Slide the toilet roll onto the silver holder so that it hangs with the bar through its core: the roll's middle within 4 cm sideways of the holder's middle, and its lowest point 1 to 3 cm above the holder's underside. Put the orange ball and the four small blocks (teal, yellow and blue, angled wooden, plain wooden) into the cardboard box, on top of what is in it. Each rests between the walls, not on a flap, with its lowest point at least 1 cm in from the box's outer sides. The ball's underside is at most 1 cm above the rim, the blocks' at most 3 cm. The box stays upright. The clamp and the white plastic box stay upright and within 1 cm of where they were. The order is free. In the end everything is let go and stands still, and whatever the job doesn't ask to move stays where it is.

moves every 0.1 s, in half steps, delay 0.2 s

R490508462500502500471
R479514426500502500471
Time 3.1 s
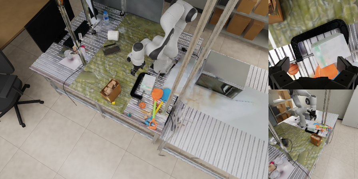C563 R504821448501600503571497570085e587732528

R466532370500508500475
R458550327500516498484
R452570301500522496495
R448586291502526494500
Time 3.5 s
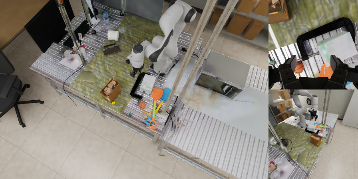C563 R502821439498600501572500569059e583730523

R446602293502528492500
R446612299500530492500
R446628309500530494500
R448642321500530496500
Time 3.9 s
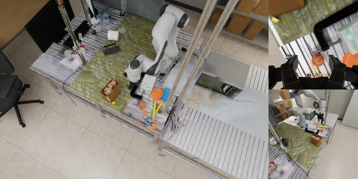C563 R495831413498600501579501561057e564725502

R452662343500528498500
R456678361500528500500
R465682396502522500500
R473682422502518502500
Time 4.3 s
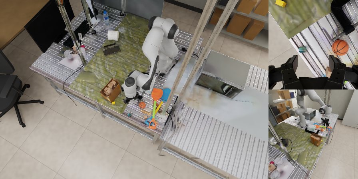C563 R489850389501600499587500549057e545731480

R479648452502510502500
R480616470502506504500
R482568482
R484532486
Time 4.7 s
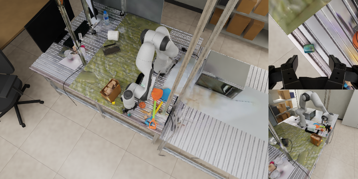C563 R487874380502600500591498542057e533742464

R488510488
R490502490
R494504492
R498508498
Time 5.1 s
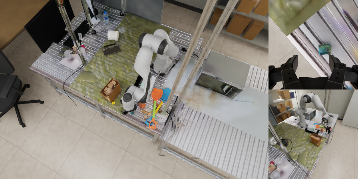C563 R486880378501600500591499542057e530746460

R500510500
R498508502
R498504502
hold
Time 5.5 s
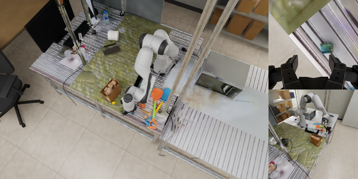C563 R486880377500600500591500541057e531746460

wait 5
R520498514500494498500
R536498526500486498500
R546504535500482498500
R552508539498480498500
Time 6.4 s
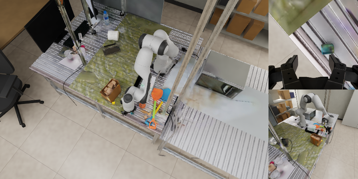C563 R485881378500600500591500542057e530746459

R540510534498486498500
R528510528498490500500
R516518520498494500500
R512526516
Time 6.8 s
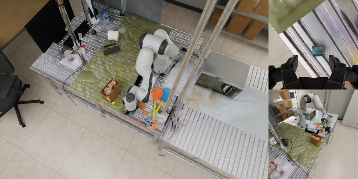C563 R490883380501600500588499547057e531746460

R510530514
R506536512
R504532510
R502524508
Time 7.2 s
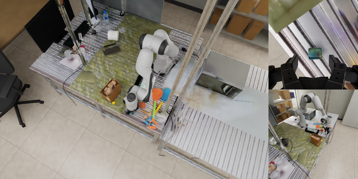C563 R492886381500600500588500548057e531746459

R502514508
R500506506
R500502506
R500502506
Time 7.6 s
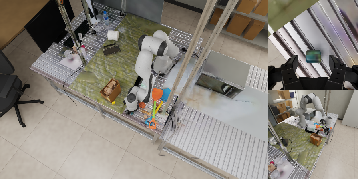C563 R492890382501600500587499548057e530748458

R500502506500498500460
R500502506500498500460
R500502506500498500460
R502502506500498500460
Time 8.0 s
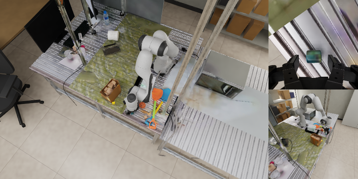C563 R492890382501600500587500549048e530748458

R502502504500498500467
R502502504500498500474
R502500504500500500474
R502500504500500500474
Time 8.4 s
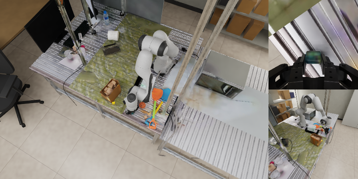C563 R492890382500600500587500549026e530748458

R502478504
R502454504
R494410510502506500490
R486370514502512500490
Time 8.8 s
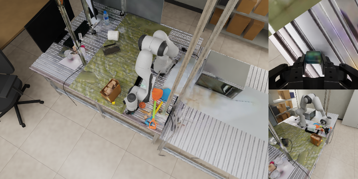C563 R492890382500600499587500550026e530747459

R464338536502534498490
R443320555502554496490
R421328577502572494490
R407344591502582494490
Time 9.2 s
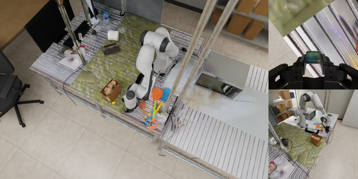C563 R487876383498600499590502544026e534742464

R395370597500588492490
R389388597500590492490
R381410595500590492490
R375424591500590490490
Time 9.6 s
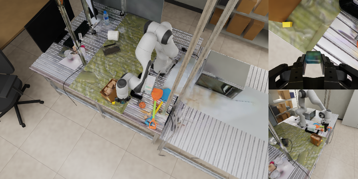C563 R470854396497600499600503508026e538734476

R371446588498586490490
R367462586498584490490
R383496571498566490490
R399526553498548490490
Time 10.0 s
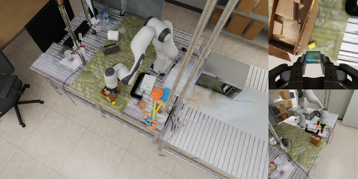C563 R449844413496600500594504466026e536733481

R438548521498530490490
R466558496498518490490
R486540478498512492490
R494520470496508496490
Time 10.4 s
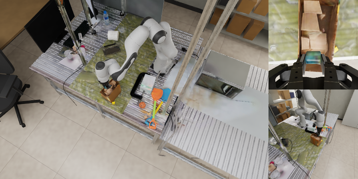C563 R434847426498600501584503446026e530735481

R494500470494508496490
R496490470494508498490
R498488472494508498490
R500490472494506496490
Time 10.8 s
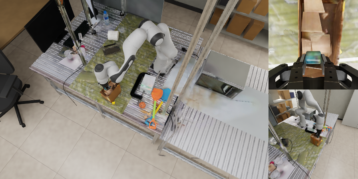C563 R433852426499600502583502445026e527738479

R502492476496504496490
R502496484
R502500494
R504502502
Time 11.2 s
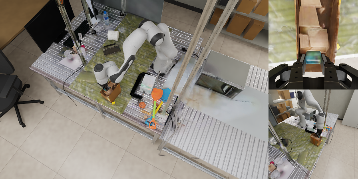C563 R433851423499600499582501443026e527738478

R504502504
R502500504
R502498504
R500498504
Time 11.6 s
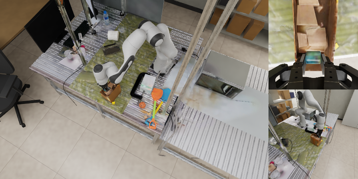C563 R433851422500600500582500443026e526738478

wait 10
R500512500500500500490
R500528500500502502490
R498542500
R496554500
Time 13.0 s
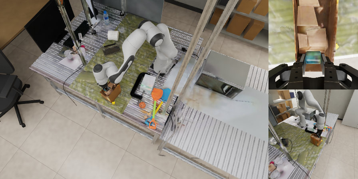C563 R433851422501600500582499442026e526739478

R494556498
R492554496
R492544496
R492534494496502504490
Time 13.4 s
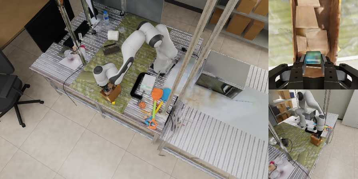C563 R433857423502600501582499442026e524740476

R492524494496502504490
R494518494496502504490
R494512494496502504490
R494510494496502504490
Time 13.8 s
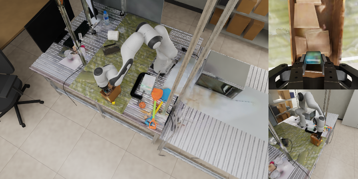C563 R433861423502600502581499442026e523741475

R492510494496500504490
R492510494496500506490
R496510496
R500508498
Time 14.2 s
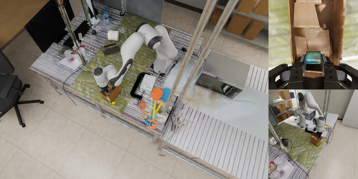C563 R433861423502600501581499442026e522742475

R502504498498500500514
R502500498498500500512
R502498498500500500512
R502498498500500500505
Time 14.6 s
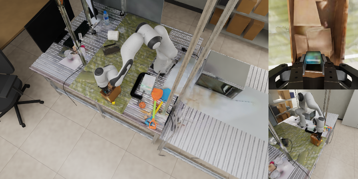C563 R432862422500600500581500441030e522742475

R502468500500500500518
R502436500500500500518
R508400486506492496514
R518374474512486490505
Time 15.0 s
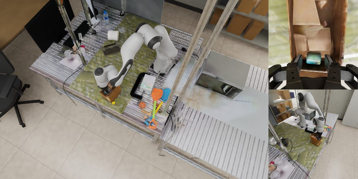C563 R432862422500600499581500441047e523742475

R537388444528470484500
R549414419542454481500
R557476397556442479500
R557528383564434479500
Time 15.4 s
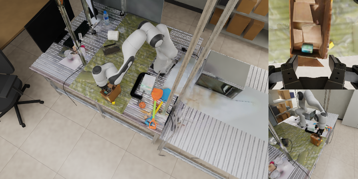C563 R436847417504600503585498448056e525740475

R541584392572432485500
R527618408574430489500
R507640442576432497500
R494648468574434501500
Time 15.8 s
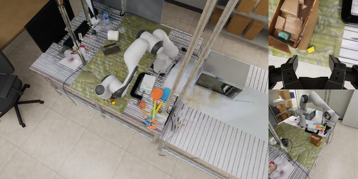C563 R449849400509594532598498478056e524750462

R480634498560448505500
R472618518546462507500
R464574532530478508500
R458538537520488508500
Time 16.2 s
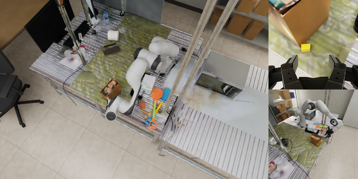C563 R454874394496580559600498510056e521770444

R458502525512494510500
R464484514508494510500
R470478504506496510500
R474478502506496508500
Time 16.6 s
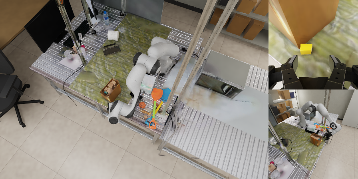C563 R452885399493575566599496514056e520778441

R476478502506496508500
R476480502506496508500
R482482504506496506500
R490488504504498504500
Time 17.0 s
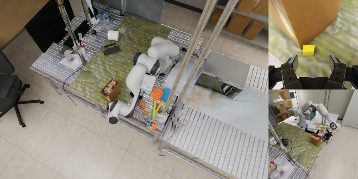C563 R451884399492575566599498515056e520778441

R498492502
R502496502
R504498502
R504498502
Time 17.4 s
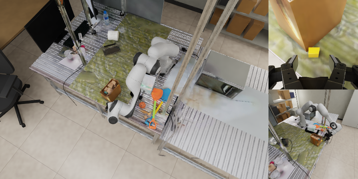C563 R449882399489574566599500517056e520778441

hold
hold
hold
hold
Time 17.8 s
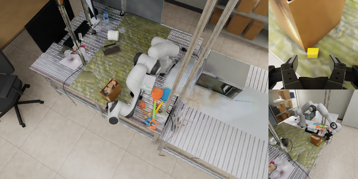C563 R449882399489574567599500517056e521778440

R498516506
R496530510502500500500
R496540518
R494546524
R492544524
R492540522
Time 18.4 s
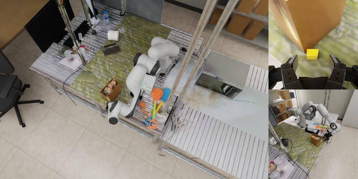C563 R449884401489572568599499516056e520779440

R492532518494500502500
R494524514492500502500
R496518508492500502500
R498512504492500502500
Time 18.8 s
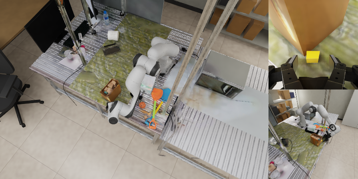C563 R448888404490571570599499516056e520781440

R500510502494500502500
R502510502494500502500
R502510502494500502460
R502508504494500502460
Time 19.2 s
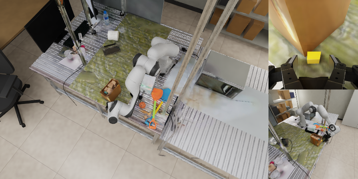C563 R448889405489571569599499516056e519781440

R504502504496502502460
R504496504498502502460
R504492500498502500467
R504494498498500500476
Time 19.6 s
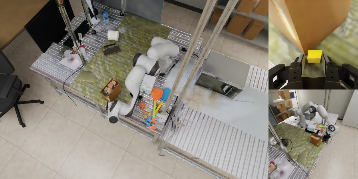C563 R447891405489573568599500517029e519780440

R504498498498500500476
R504502498500500500476
R502480490
R502458482
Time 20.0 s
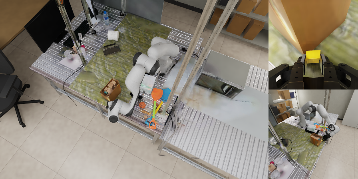C563 R448890405488573567599501516024e519778441

R502424472
R504396468
R506356474504510498490
R508328480504520496490
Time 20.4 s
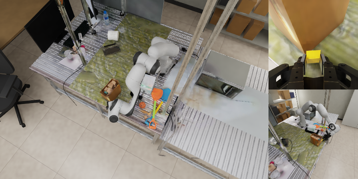C563 R448885403488574566599502516024e520776442

R510310506504536494490
R514306526500550492490
R509320564500562492490
R505338594498566494490
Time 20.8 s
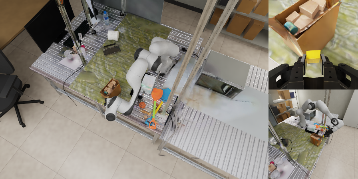C563 R448860402493573568600503506024e522769445

R504378630498568494490
R506408654498570492490
R514466660498566492490
R520512658498562492490
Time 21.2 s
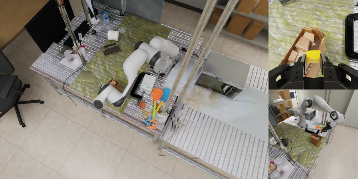C563 R446836417514573567597504475024e520760453

R527568622498550492490
R525608586496538494490
R526612540496522496490
R524600508496512496490
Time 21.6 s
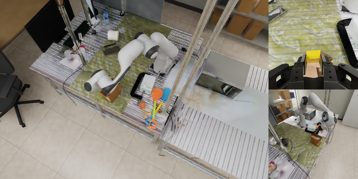C563 R445836442534573560585503448024e517753463

R518562488496506498490
R510532478496504498490
R504512476494504500490
R500506476494504500490
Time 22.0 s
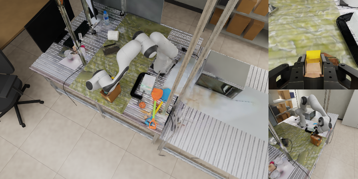C563 R447849448538572558582502443024e516753464

R500504478494504498490
R502504478494504498490
R500502482
R496500488
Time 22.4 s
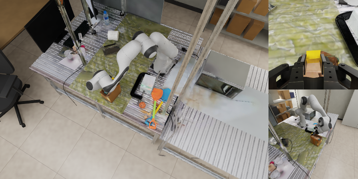C563 R448850447539573557582501442024e516753464

R492500492
R492502496
R494504500
R496504502
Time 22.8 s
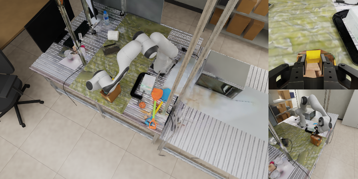C563 R448850445540574555581500441024e516753464

R498504502
hold
hold
R502496502
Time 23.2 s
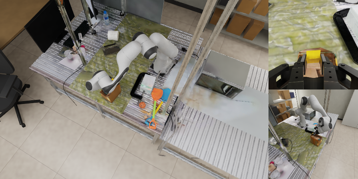C563 R447851445540574555581501441024e516754463

R502494502
R504496502
R504496502
R504496502
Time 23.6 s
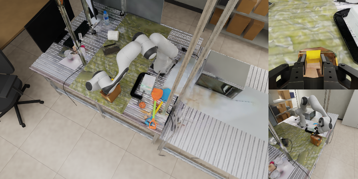C563 R447851445539574555581500441024e516754463

R504496502
R504496502
hold
hold
hold
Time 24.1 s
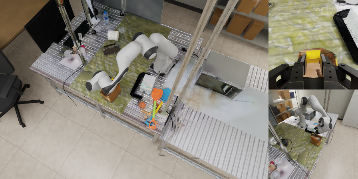C563 R448851445540573555581500441024e515754463

R502514500
R502528502
R502540502
R504550502
R502552502
R500548500
R498538500
R498530498
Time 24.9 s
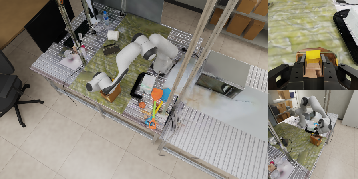C563 R448855445541572556581499441024e515756462

R496524498
R496522498
R498520498
R498520498
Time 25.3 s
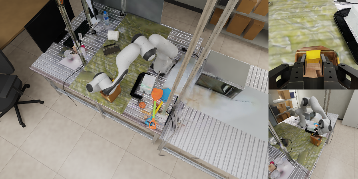C563 R448856446541572556581499441024e514757462

R498520498
R500518500
R500512500500500502514
R502506500500500502509
R500500498502502502509
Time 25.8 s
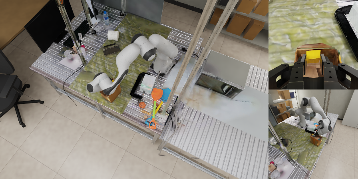C563 R448859445540573555581499442024e514757462

hold
R494468488502500502507
R488440480500500500507
R502420460496496502505
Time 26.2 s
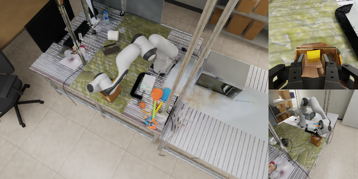C563 R448859445540573555581500441034e514756462

R523404446494494504500
R567418427476482514500
R605434411462472524500
R627460416446462529500
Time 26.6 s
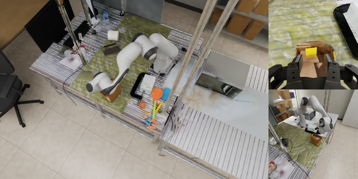C563 R447852440536576553582500443040e517753463

R639476432436458531500
R639490452430456529500
R634500466426454525500
R630508472424452521500
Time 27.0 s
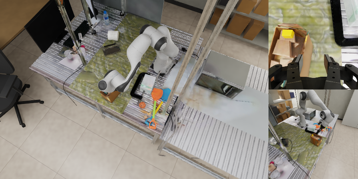C563 R460847422515592536591501458040e532739471

R626512470422450517500
R622514463422450513500
R618516459422450511500
R602514459430454507500
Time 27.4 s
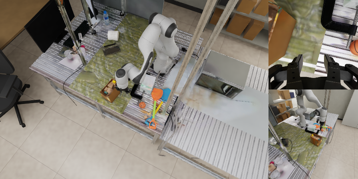C563 R477849412501600498598499479040e547728487

R576512471446462507500
R562510473454466507500
R546506473460470508500
R569520451462470506500
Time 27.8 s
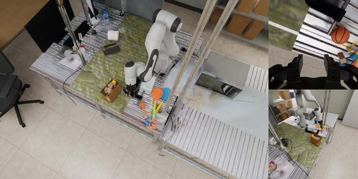C563 R492852406503593464600496498040e554726494

R591532427466472504500
R611560401478478504500
R621584383490484506500
R602602375498488508500
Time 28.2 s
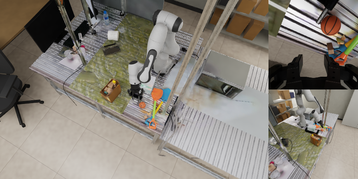C563 R503855400507584446600497508040e555726492

R580614371500488508500
R541604390500490506500
R509590408500492506500
R489560434500494506500
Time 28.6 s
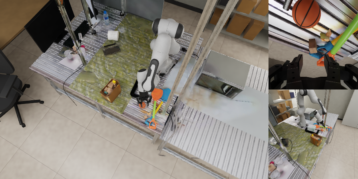C563 R521867387509583444599497512040e555730477

R485532448498494506500
R488510460496494506500
R492498466494494506500
R494494470494494506500
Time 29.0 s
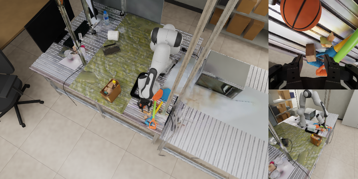C563 R521877382509584446599497512040e553735465

R494494472494494504500
R496498476496496504500
R498502482
R500504490
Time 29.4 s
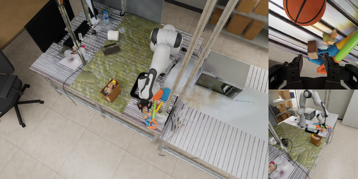C563 R521876379508583445599499514040e552736464

R502506496
R504504500
hold
hold
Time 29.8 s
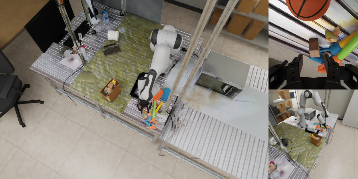C563 R520877377508583444599500515040e552737463

R500496502
R498496502
R498496502
R498496502
R500496502
R502496502
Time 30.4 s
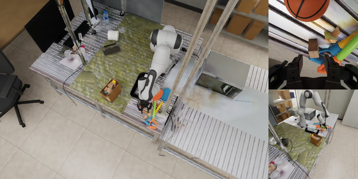C563 R521877377508583445599500515040e552737462

R502496500
R502496500
R502496502
R500496502
R500496502
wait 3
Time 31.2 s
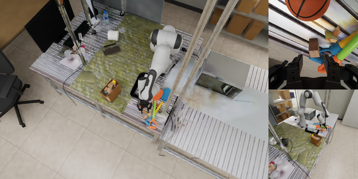C563 R520877377508583444599500514040e552737463

R502500504
R502502504
R504512494500482498500
R504524484500466498500
R506536476500468498500
R502548472500480496500
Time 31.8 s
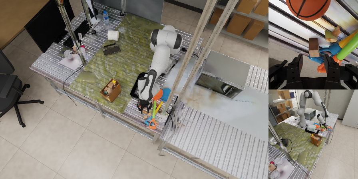C563 R521877377510583444598501518040e552737462

R500552472502490496500
R498552468500492498500
R496544470500494500500
R498534472
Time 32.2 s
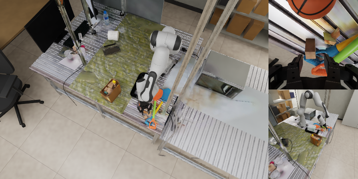C563 R522880375515583446596500527040e551738460

R498526474
R500520478
R500516480
R500516480
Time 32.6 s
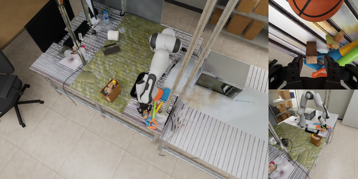C563 R522883374515583447596500528040e551741457

R500516482498498498460
R500514484498498498460
R498512488498498498464
R496508494498500498474
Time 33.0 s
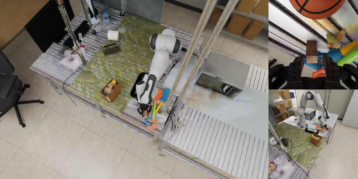C563 R522884373516583447596500528031e550741456

R498504500500500498479
R498504502500500498479
R500504502500500500479
R500504502
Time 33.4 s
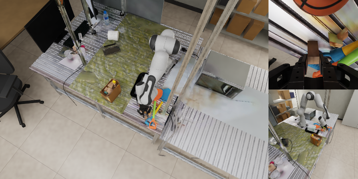C563 R522885371517582446596500529021e550742455

R498482510
R496458516
R482416536502496500490
R471376554502494500490
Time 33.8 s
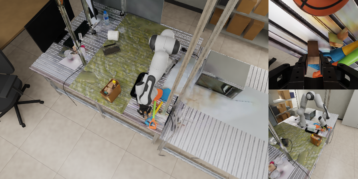C563 R522884371517582446596500529021e550742456

R449342583500486498490
R433326609498480498490
R416334633498472496490
R408348649500468494490
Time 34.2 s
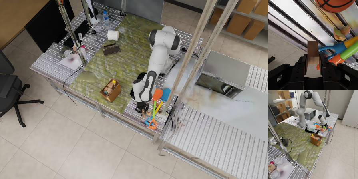C563 R515873374518583447594501535021e549737465

R402370653502464494490
R398388651504464496490
R392408645504462498490
R386420635502460500490
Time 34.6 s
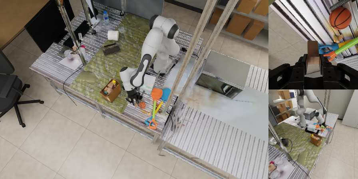C563 R497852392528582450586501551021e548729484

R376434627502458500490
R369446624504456500490
R359468624506458502490
R351488622508460502490
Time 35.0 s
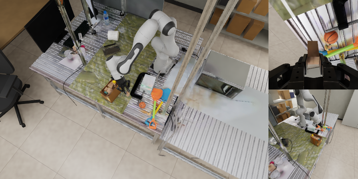C563 R480840412538581455575501566021e545728491

R363520608508468500490
R377542595510476500490
R417558565510484500490
R452564539512488500490
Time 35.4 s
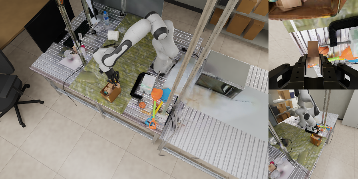C563 R459837430544581461563503577021e534732487

R480542520510492498490
R494516508508494498490
R498496504506496500490
R500484504
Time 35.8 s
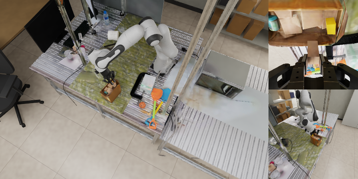C563 R451847436546582465559501581021e525738481

R502482504
R504484506
R504486508
R506490508
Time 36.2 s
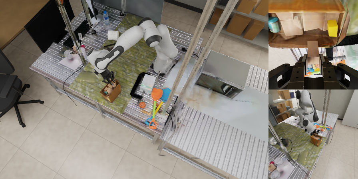C563 R450847435547582466558501581021e524739480

R506492506
R506494504
R506496502
R504500502
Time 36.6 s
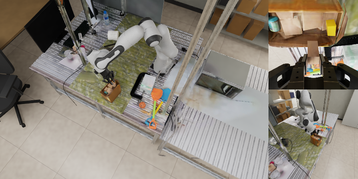C563 R450846436547582468557500582021e524738480

R504502502
R504504502
R504504502
R504502500
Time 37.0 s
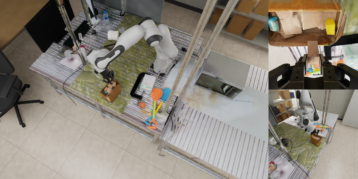C563 R450845436546583468558499582021e525738481

hold
hold
hold
hold
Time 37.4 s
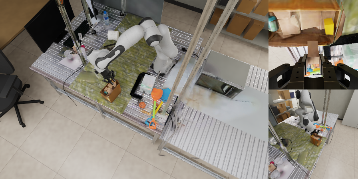C563 R451846437547582468558498582021e525738481

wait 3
R496518500
R496534500
R494548500
R492560498
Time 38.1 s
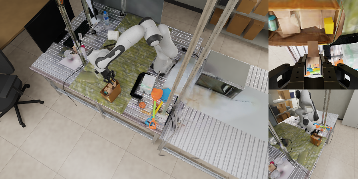C563 R451846437547582468558498582021e525738481

R490562494
R488560490
R488552486494500502490
R486542484492500502490
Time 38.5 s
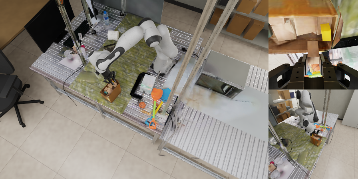C563 R452851438547583470558497581021e524739480

R486532484492500502490
R486524486492500502490
R486518486492500502490
R486516486492500502490
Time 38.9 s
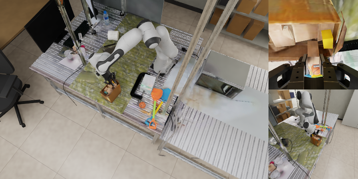C563 R452856438547583470558496581021e523740478

R486516486492500502490
R486516486494500502490
R488514490
R492510492
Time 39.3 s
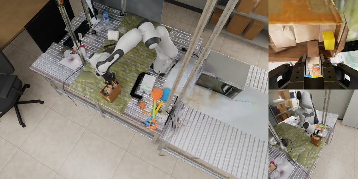C563 R452856438547583469558498581021e522741478

R494504494498500500514
R494500494498500500509
R496498496500500500509
R496498498
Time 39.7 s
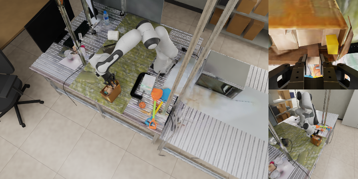C563 R451858437546582467558500581025e521742477

R492476508502500502500
R488458514504500504500
R490454526514500518500
R498454538526502530500
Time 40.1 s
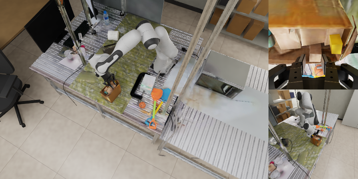C563 R450858436546583467558501581030e521741477

R507462550537502546500
R523470552543502555500
R537480550543502555500
R545488549539502552500
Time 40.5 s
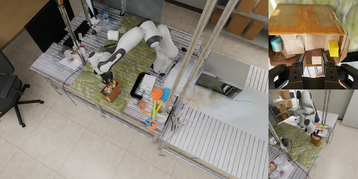C563 R444854439532592477558501582030e526738480

R545500547529502542500
R541508544522502534500
R536508536512502520500
R528504528506502512500
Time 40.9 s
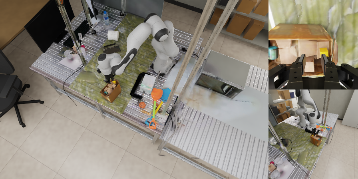C563 R445853444507600496557499582030e537731485

R522498520502502506500
R518496516
R516494514
R518496512
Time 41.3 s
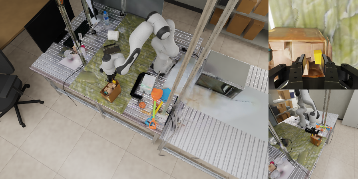C563 R447854446502600499558500582030e539730488

R518496510
R514496506
R508496504
hold
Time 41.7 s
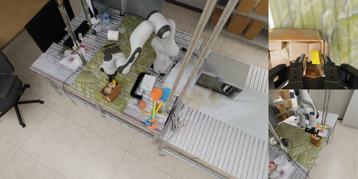C563 R449854448500600500558500581030e541729489

hold
R496502500
R496504500
R496504498
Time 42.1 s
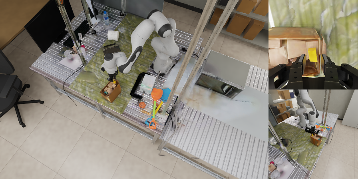C563 R450853448500600499558501581030e542729491

R496504498
R496504498
R496504498
R496504498
R496504498
R496502498
R496500498
R496500498
R496498498
R496498498
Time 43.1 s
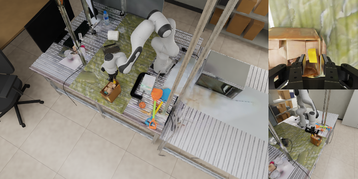C563 R450854448500600500558500581030e541729490

hold
hold
hold
hold
hold
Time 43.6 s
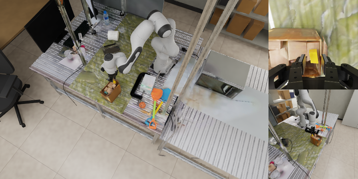C563 R449854448500600500558500581030e541729490

R504510498
R504520496
R504526496
R502530496
R502526496
R502520496
R502512498
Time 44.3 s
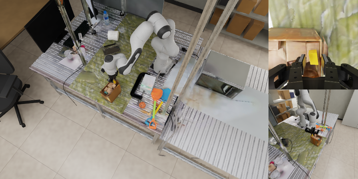C563 R449857448500600501558499582030e540730488

R502508498
R502504498496502500470
R502502498496502500470
R502502498496502500474
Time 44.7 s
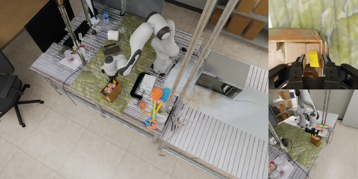C563 R449858448500600502558498581028e539730487

R502502498496502500484
R502502498496502500484
R502502500496500500484
R502500500
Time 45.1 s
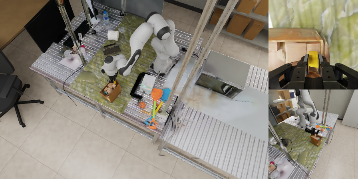C563 R449858447500600501559499581016e539730487

R504498502
R502498500
R500500498
hold
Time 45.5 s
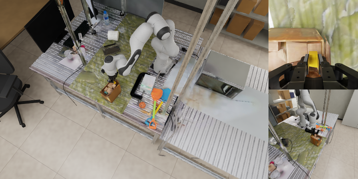C563 R449858447500600500559500581016e539730487

R500502498
hold
hold
hold
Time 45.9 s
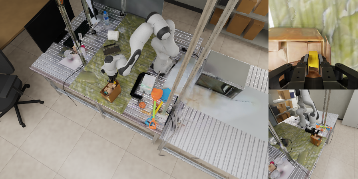C563 R449858447500600500559500581016e539730487

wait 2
R500504500
R500504500502500500514
R500504500502500500510
R500504500502500500510
hold
R498468500
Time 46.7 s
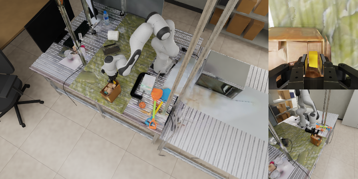C563 R449859447500600500558500581025e539730486

R498438500
R520412484500500500540
R544394473500500498540
R595400445502498498540
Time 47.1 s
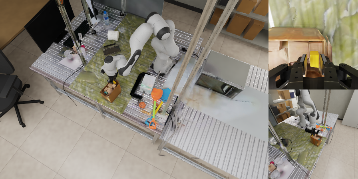C563 R449857446499600500558501581028e540730487

R635416420502496498540
R665446404504494498534
R683474402504492498525
R683498408506492498516
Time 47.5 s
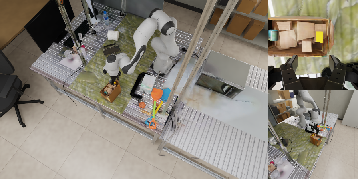C563 R458846436499600498556502583062e546727494

R677514414506492498506
R665530418504492500500
R655542416504492502500
R645564416502494504500
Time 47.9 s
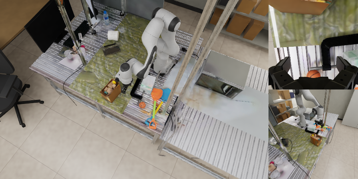C563 R485847418502600499551500586082e553726496

R637584416500494502500
R609608429
R583626445
R542612469
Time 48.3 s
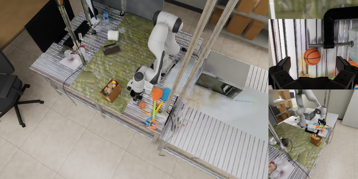C563 R508856405501600499546500589082e554726490

R516594484
R500554492
R496522492
R498500490
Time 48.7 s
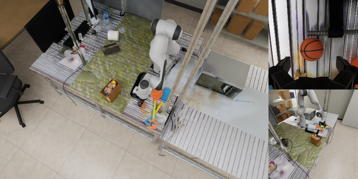C563 R516873401501600500545499589082e552730477

R498490488
R498488488
R500490490
R502492496
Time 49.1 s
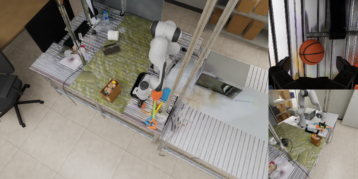C563 R516875401501600500546500589082e551731474

R504496500
R504498504
R502498504
R500498506
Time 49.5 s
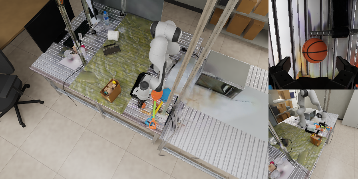C563 R516875399500600499547501588082e551731474

R500498506
R500498506
R502498504
R502498504
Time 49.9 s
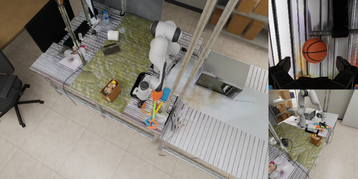C563 R515875399500600499547500588082e551731474

hold
hold
hold
hold
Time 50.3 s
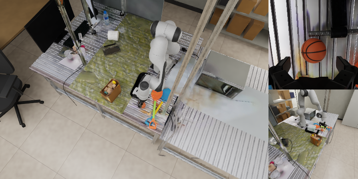C563 R516874400501600500547500588082e551731474

hold
R498514502
R498530504502498502500
R498546504
R498560502
R496566498
R494568494
R494560490
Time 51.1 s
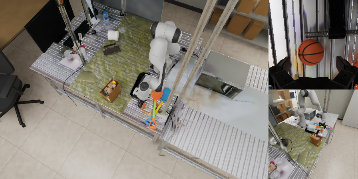C563 R516878401501600502547498588082e551732472

R496554488
R496542486
R496534484494498500500
R496526482494496500500
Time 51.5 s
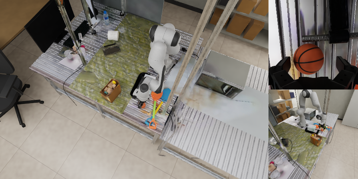C563 R516884402500600503548497588082e549734468

R496520482494496500500
R494518482494496502500
R494516482494496502500
R494516482494498502460
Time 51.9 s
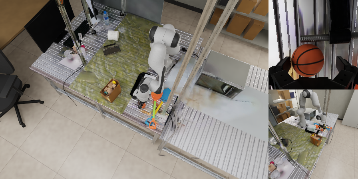C563 R516886402501600503548497588082e549735466

R494516486496498500460
R494512492498498500460
R494508496500500500460
R496502498500500500460
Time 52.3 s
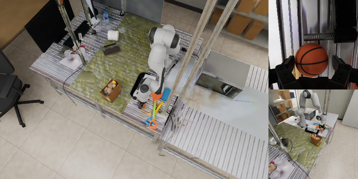C563 R516887401500600501547499588063e549736465

R496502498500500500460
R496502498500500500460
R496502498
R496478498
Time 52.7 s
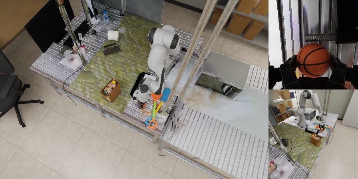C563 R516888400500600500546499589058e548736465

R496454498
R486410502
R476368512
R446336531504494500490
R415320549504490502490
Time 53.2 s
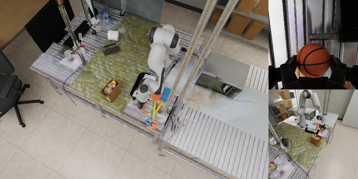C563 R515884398500600499546501589058e548735467

R383330567504488502490
R365348578504486502490
R353374586506484500490
R349394586506484500490
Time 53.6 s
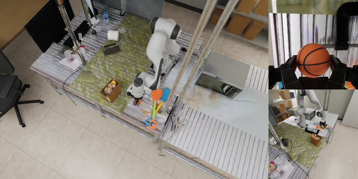C563 R502862401500600498543502590058e550729481

R343416584508484500490
R339428582508484500490
R337446580510484500490
R331462576510484498490
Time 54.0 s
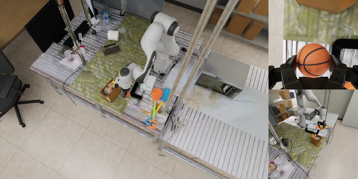C563 R477847411500600496536503593058e549727489

R337490572510486498490
R343512564508490496490
R385540549508494494490
R422556533508496494490
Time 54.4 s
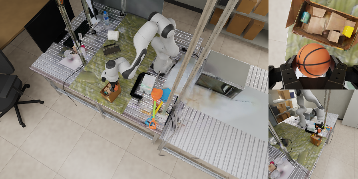C563 R452841422498600497529503596058e542729486

R464558516506498494490
R488552504504498496490
R498542500
R500536502
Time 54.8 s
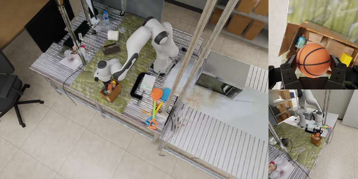C563 R439850428500600500527500596058e534734479

R502530502
R504530502
R506518504
R506508504
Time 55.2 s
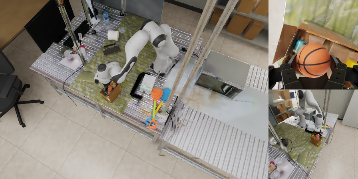C563 R438857428500600501526499597058e531737476

R508496504
R508496504
R508496504
R508496504
R508496504
R508496504
R508496504
R508496504
R508496504
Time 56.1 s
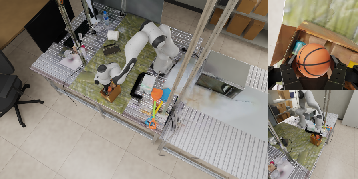C563 R438859428500600501526499597058e530738475

R506496504
R504496502
R502496502
R500496500
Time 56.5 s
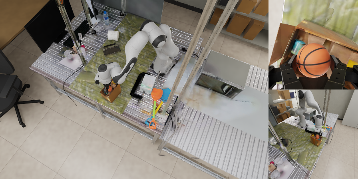C563 R439859428500600500526500597058e530737475

R500496500
R498496500
R498496500
hold
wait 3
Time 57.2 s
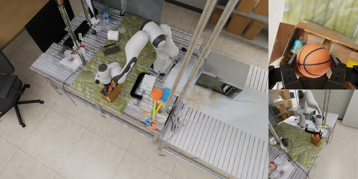C563 R439859428500600500526500596057e531737476

hold
R500500500502502500514
R500500500502502500513
R500500500502500500513
R500500500502500500506
R500470500
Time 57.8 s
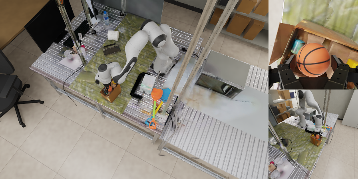C563 R439859428500600500527500596067e531737476

R500440500
R502410498
R504390496
R534398476500498498460
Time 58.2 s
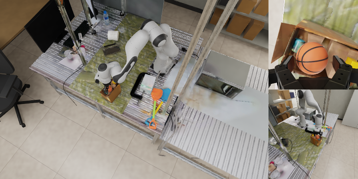C563 R439856428500600500528500596070e532736477

R564414459500496496460
R607450431500492488460
R637480410500488484469
R657510400498484478479
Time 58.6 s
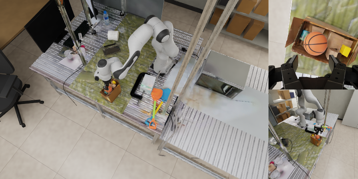C563 R444841424502600499527501596051e537732482

R665528398496484474489
R667544402494484472500
R663550406494486470500
R657562410494486470500
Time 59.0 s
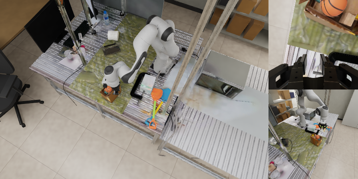C563 R466840409512599499519499598025e542731481

R653570410494486468500
R649586412496484468500
R645596414496482468500
R639612420496482470500
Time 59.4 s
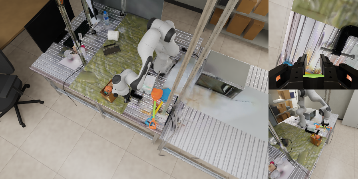C563 R490847395526597498512498599025e544732477

R633622424496484472500
R609626437494488480500
R587628445494492488500
R554610459492494494500
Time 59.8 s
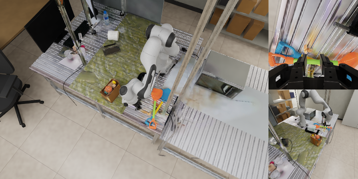C563 R513861386540592502504496600025e543736468

R534590470492498498500
R512556478492498498500
R502532482492500500500
R496516484492500500500
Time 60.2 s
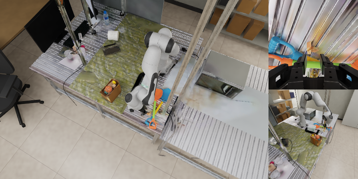C563 R524876382544590504501496600025e541742459

R494510482492500500500
R496510482492500500500
R496510482492500500500
R496510486494500500500
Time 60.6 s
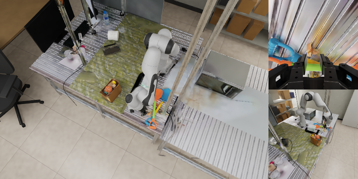C563 R524878382544590503501496600025e540743458

R498510490
R500508494
R500506496
hold
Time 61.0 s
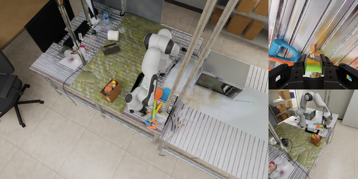C563 R524879380544590501501499600025e540743458

hold
hold
hold
hold
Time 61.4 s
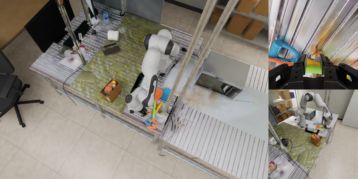C563 R524879380544590501501499600025e540744457

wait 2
R506512502
R514526504500502500500
R520538502
R524546504
R522544506
R520540508
R514528508
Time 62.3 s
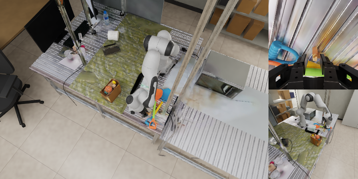C563 R526884379544590500502499600025e539745455

R510520508
R506510508
R504504508
R504502506
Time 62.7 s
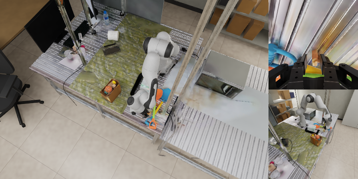C563 R528888379544590500502499600025e539747453

R504502508
R504502508500500500475
R504500506500500500475
R504498504500500500479
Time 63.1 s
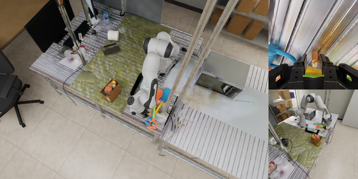C563 R528889379544590500502499600024e539747453

R502496502500500500488
R502496502500500500490
R502496502500500500490
R502496502500500500490
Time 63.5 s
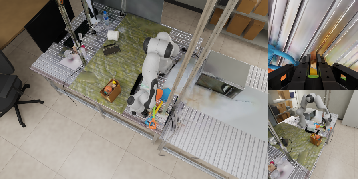C563 R528889380544590500502499600011e539747453

R502496502
R490476500
R480454500
R456420507500504500490
R434392519502508500490
R403372547504522498490
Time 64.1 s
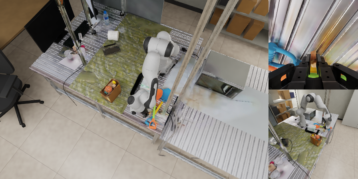C563 R527886379544590499502500600011e539746455

R381364571506536498490
R369370596508552498490
R367382610508562498490
R371396620508568496490
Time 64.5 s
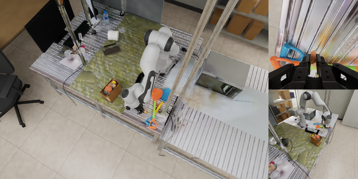C563 R514870382543590491514503599011e540739464

R375406623508572494490
R379418623506574492490
R379424623506574492490
R377434623504576492490
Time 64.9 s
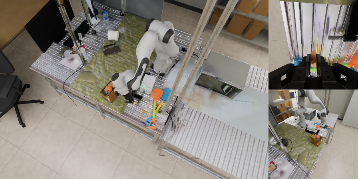C563 R491855397536591478546503589011e541732479

R377440623504576492490
R373448622502576492490
R371456624502576492490
R367472624502570494490
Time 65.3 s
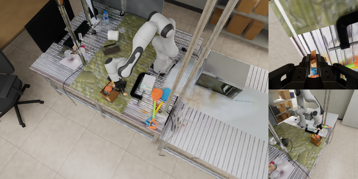C563 R471845415527590467575502566011e543729489

R363484624502564496490
R375510609502548496490
R385528591502536496490
R413550555504522496490
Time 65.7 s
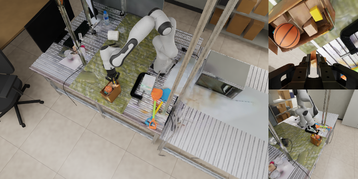C563 R452841435515590459593501537011e542728494

R438564527504510496490
R458554507504504498490
R468536500
R472518498
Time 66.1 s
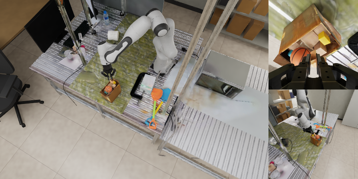C563 R443846445511589457597500525011e538729494

R474504496
R476500496
R480502498
R488506500
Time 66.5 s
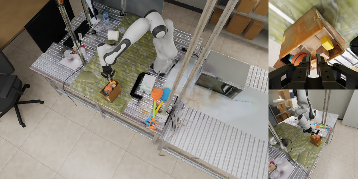C563 R441848445511590457597500525011e535731492

R496508502
R500504502
hold
R504496502
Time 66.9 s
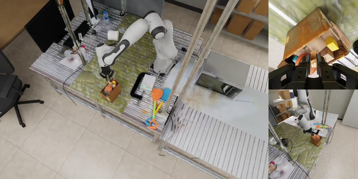C563 R439849444510590458597501525011e533731490

R506494502
R506494500
R506496500
R506496498
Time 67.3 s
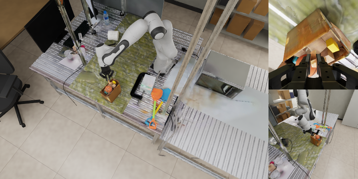C563 R439850445511590458597500525011e533732490

R504496498
R504496498
R504496500
R502496500
R502496500
hold
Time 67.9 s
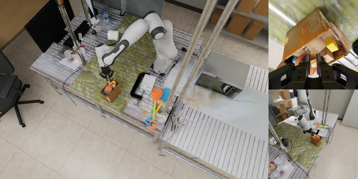C563 R439849444511590458597500525011e533732490

hold
hold
R504502502
R504502502
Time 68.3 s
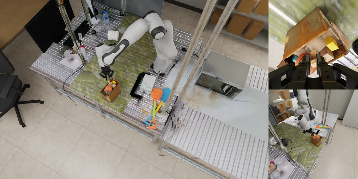C563 R439849444511590458597500525011e533732490

R504518502502498498490
R504532500
R504542500
R500550500
R494548502
R490544502
R486534502
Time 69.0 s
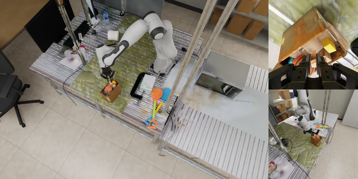C563 R441852444514590458597498526011e532732490

R484526502502498506490
R484520502502498508490
R482516502502498508490
R482516502502498508490
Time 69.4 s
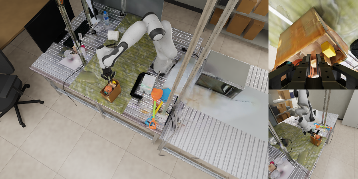C563 R442855444515589458596496526011e530733488

R484516502502500506490
R488516502
R492512502
R494506500502500502514
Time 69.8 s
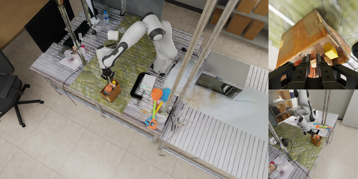C563 R441856444513590458596498526011e530733488

R496500498500500500509
R496496498500500500509
R498496498
R496470504
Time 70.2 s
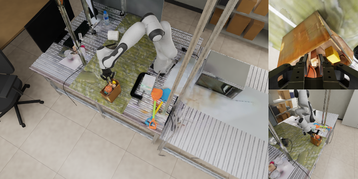C563 R440858445512590459596499526020e529734487

R496444510
R504430536500502498533
R515424564500504496533
R539438618496516486529
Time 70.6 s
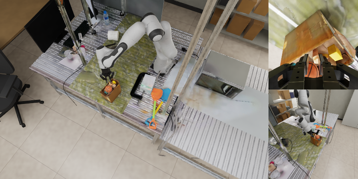C563 R438855444511590458596501526021e530733488

R558456661494530476520
R576480689486552464511
R588494697479570456500
R588502681471584450500
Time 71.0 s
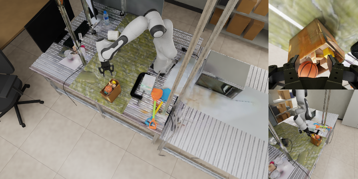C563 R438848459510588454599498517052e534731495

R584504659463592450500
R576506641457596451500
R570508631453596453500
R565508625449594455500
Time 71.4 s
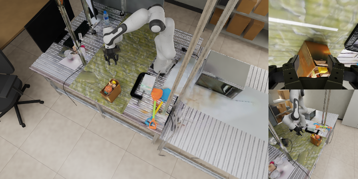C563 R446850489505580440595477478052e537729505

R559510623446592459500
R553514623446590463500
R549520623444588467500
R545522621444586471500
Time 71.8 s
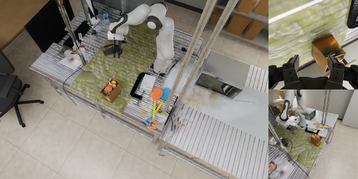C563 R454852511485564425569453445052e537729512

R543524619442586475500
R539524618442584479500
R537524618440584483500
R535524618440582489500
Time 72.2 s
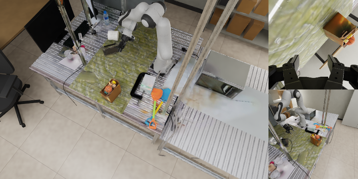C563 R459855532455548425534431436052e532732518

R535524618440580493500
R533524618442578499500
R531524618442578503500
R529524616442578507500
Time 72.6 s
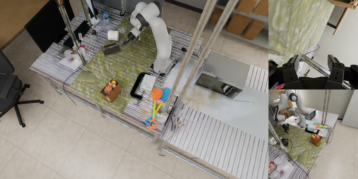C563 R464860552427533441505415447052e524738526

R525524614444578511500
R525524622446576515500
R522526632448576519500
R516528644454566521500
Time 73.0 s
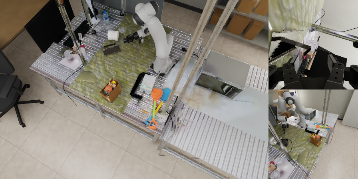C563 R468865573406520471489405470052e519746537

R510530654460556522500
R482526632472536520500
R455520607480520516500
R433510563486506514500
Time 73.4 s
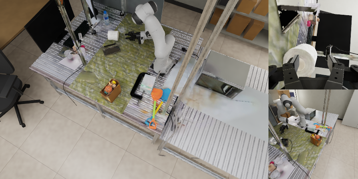C563 R472870595401510505489401492052e517754546

R424502531488500510500
R444500509490496506500
R466498502492496504500
R484496502494498502500
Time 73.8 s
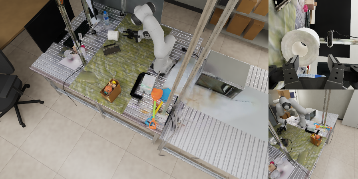C563 R465873606401505511494400497052e515760551

R492494502494498502500
R492494500494498502500
R492494500494498502500
R494494498494498502500
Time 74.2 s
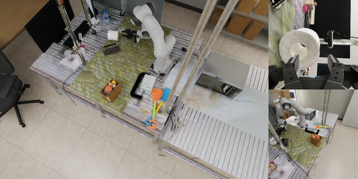C563 R463873606401505511495400498052e514761551

R494496498
R496498496
R498498496
hold
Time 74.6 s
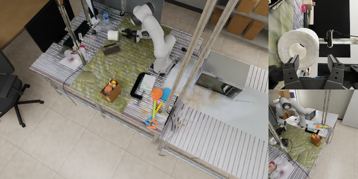C563 R462872607401504510496400501052e514761551

hold
hold
hold
hold
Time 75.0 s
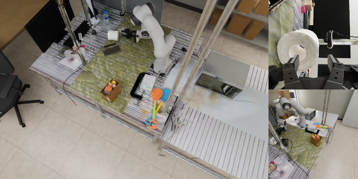C563 R461872606401504510496400501052e514761551

hold
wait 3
R478502500
R456504503
R446504507
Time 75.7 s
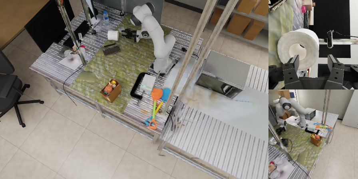C563 R462872606401505510495400501052e513761550

R440508509
R446512509
R452514511
R460514514
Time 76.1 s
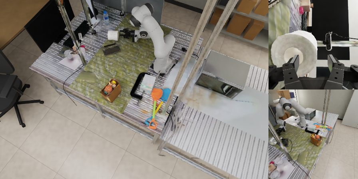C563 R455872606400503508497400500052e512761549

R466512514500506496500
R472510514500506496500
R478510512
R484510510
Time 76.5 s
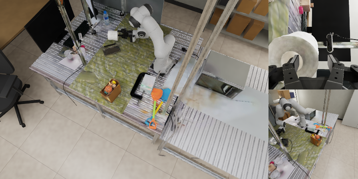C563 R450872606400503508497400500052e510762548

R488508510
R490508510
R490508510
R492506508498502498460
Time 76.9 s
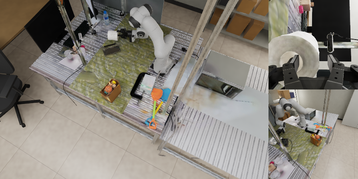C563 R449872607400503509497400500052e510763548

R496502506498502500460
R500500506500502500460
R504498506500502500461
R504498504500500500468
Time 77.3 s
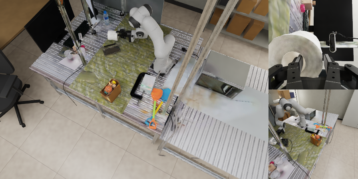C563 R447874607401504510496400501036e510763548

R504498502500500500469
R504474500500500500469
R502448498
R524424484498494500490
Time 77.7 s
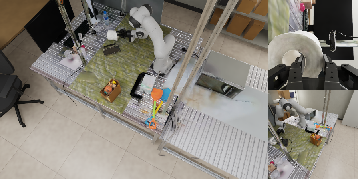C563 R448874608401504510496400501031e510762548

R548404467494490498490
R601410435490474498490
R643420410486462496490
R669442388490452498490
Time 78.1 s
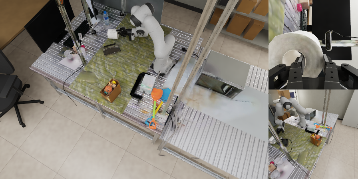C563 R450867608400505508495400502031e514758548

R679458378494446504490
R657474378502448506490
R633488380508450506490
R573494391508460506490
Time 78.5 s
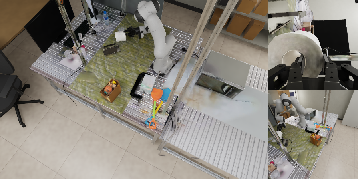C563 R473862596402510485489401504031e523751549

R525498400508470506490
R483498418504480506490
R461494428502486506490
R467492444500488506490
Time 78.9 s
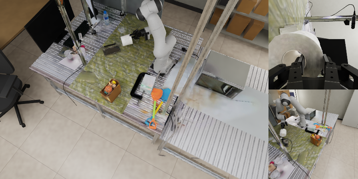C563 R485863584405511470489401498031e526751551

R478490460502494506490
R492490474
R500490482
R500490484
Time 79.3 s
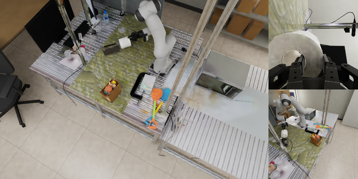C563 R481863578407511464490401498031e524751549

R500490484
R500488486
R498488488
R498486492
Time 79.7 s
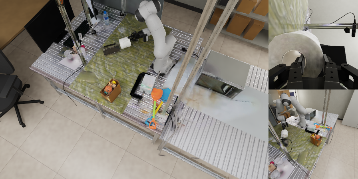C563 R481864578407510465490401497031e524751549

R498486496
R500490500
R502494502
hold
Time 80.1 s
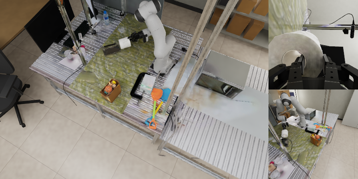C563 R480862576407509465491400497031e523750548

hold
hold
hold
hold
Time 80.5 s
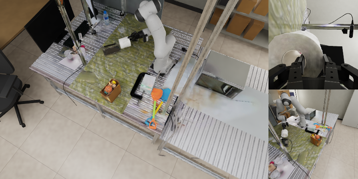C563 R481862576407509465492400496031e524750548

R500504518498502496490
R502506538498504496490
R493508548498506494490
R485510556498508494490
R485512546498506494490
R492516532498504494490
R496520522498500492490
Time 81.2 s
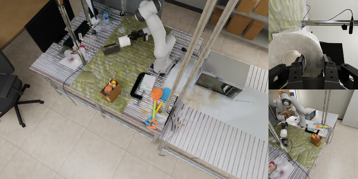C563 R480860581406509468492400497031e524750548

R498522516498500492490
R498522516498500492490
R498522516500500494490
R498518514
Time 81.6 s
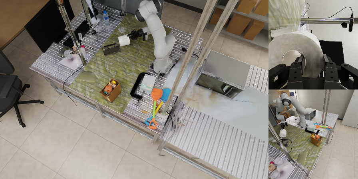C563 R479860582405509469491400497031e524750548

R496514510
R498508506
hold
hold
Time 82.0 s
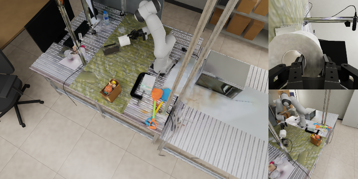C563 R479863584406511469489401497031e523751549

hold
R500496498
R500496498
R498496498
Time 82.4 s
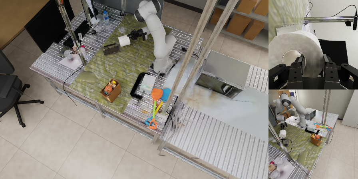C563 R479863584406511469489401497031e523751550

R500496498
R490496494500498500490
R482498490500494500490
R472498488500492500490
R468500486500488498490
R458502483500490498490
R452504481500492496490
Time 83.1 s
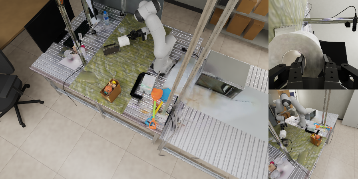C563 R477863583406511467490401497031e523752549

R444506477
R440508475
R438506475
R438504475
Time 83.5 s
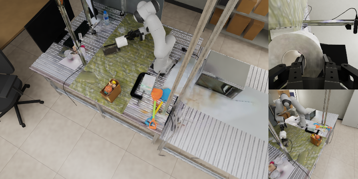C563 R470864581407511464490401497031e521752548

R440504475
R440502477
R442502477
R444500479
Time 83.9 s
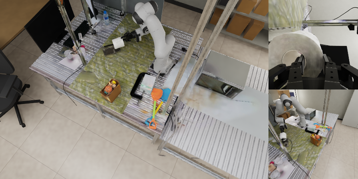C563 R461865578408511464490401497031e518752546

R452504481
R458508483
R474514490
R486520494
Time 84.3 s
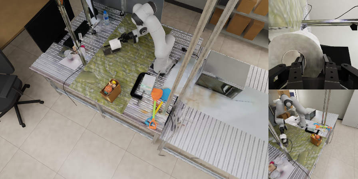C563 R454866575408511463490401497031e516752544

R494518496
R496516498
R496514500
R496512500
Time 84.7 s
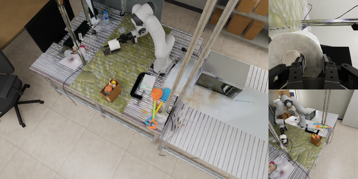C563 R451867574407511464489401498031e515753543

R496510498
R496510498
R498508498
R498504498
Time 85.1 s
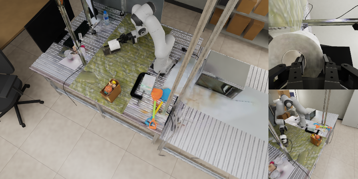C563 R451867574407511464489401498031e515753543

hold
hold
hold
R504500500
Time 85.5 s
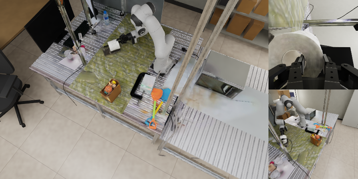C563 R451868574408512463488401497031e514754543

R504500500
hold
hold
hold
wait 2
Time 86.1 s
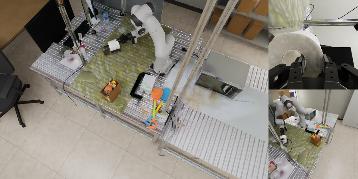C563 R451868574408512463488401497031e514754543

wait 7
R502500498500500500521
R502498498500500500521
R500498496500500500521
R498498496500500502514
R514494506500500502505
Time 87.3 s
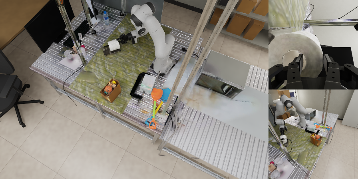C563 R451869574408512463488401497043e514754543

R532490514
R544478519
R550464517
R532450506
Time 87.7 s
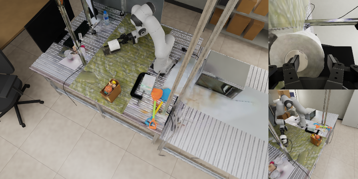C563 R453869575408513464487401497052e514754543

R510440498500498506500
R486444488500498506500
R472454482
R464468480
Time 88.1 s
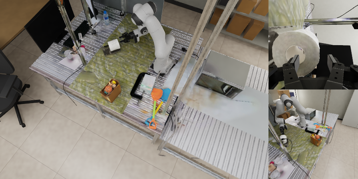C563 R457865577407513465487401497052e516752543

R458480479
R454486481
R450486485
R452486489
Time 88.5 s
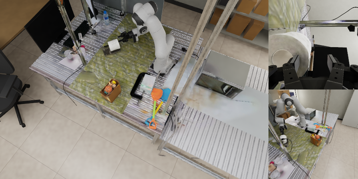C563 R453861574408511463489401497052e517749540

R454486493
R464488498
R474488504
R480490506
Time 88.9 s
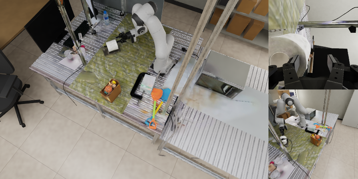C563 R449861571408511463489401497052e517748538

R484490510
R484490510
R484490510
R486490508
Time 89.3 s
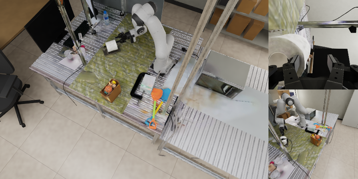C563 R448861571408511463489401497052e516748538

R490492506
R496496506
R502498506
R504502504
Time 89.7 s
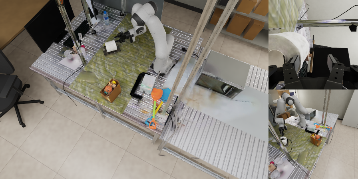C563 R445860571408512464489401497052e517747537

R504502502
hold
R502502498
R500502496
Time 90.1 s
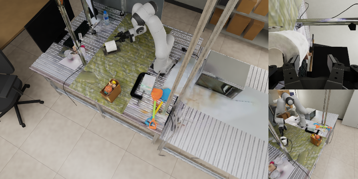C563 R446859572407511464489401497052e518747538

R500502496
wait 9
R534494510500494500500
R568484521500490500500
R602464533500482500500
R623442543500478504500
R610434541500482504500
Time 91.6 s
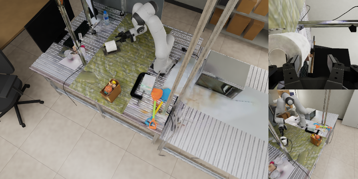C563 R450860572409513461487401496052e519747539

R588434533500486504500
R550450517498492504500
R522466500498494502500
R506478494496494502500
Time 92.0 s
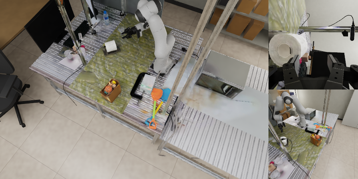C563 R465853579411513455488401494052e524745542

R502484490496494502500
R502486492496494502500
R502486492
R502488496
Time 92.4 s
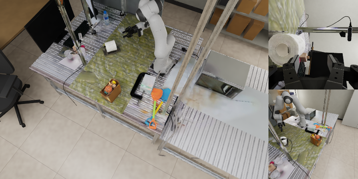C563 R467851580412512454489401494052e526744542

R502492500
R502494502
R504496502
R504498502
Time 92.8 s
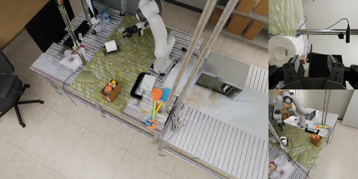C563 R467850579413511452490401496052e526744542

hold
hold
hold
hold
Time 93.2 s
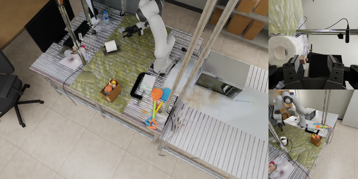C563 R467850579413511452490401496052e526744542

hold
hold
hold
hold
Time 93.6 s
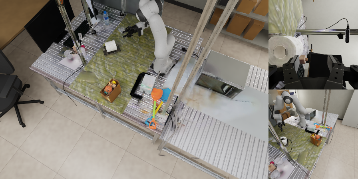C563 R467850579413511452490401496052e526744542

hold
hold
hold
hold
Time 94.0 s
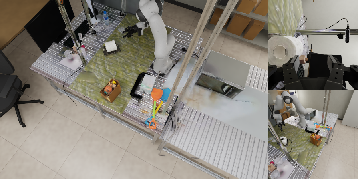C563 R467850579413511452490401496052e526744542

hold
hold
hold
hold
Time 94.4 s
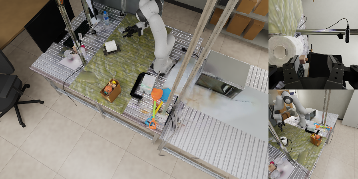C563 R467850579413511452490401496052e526744542

done
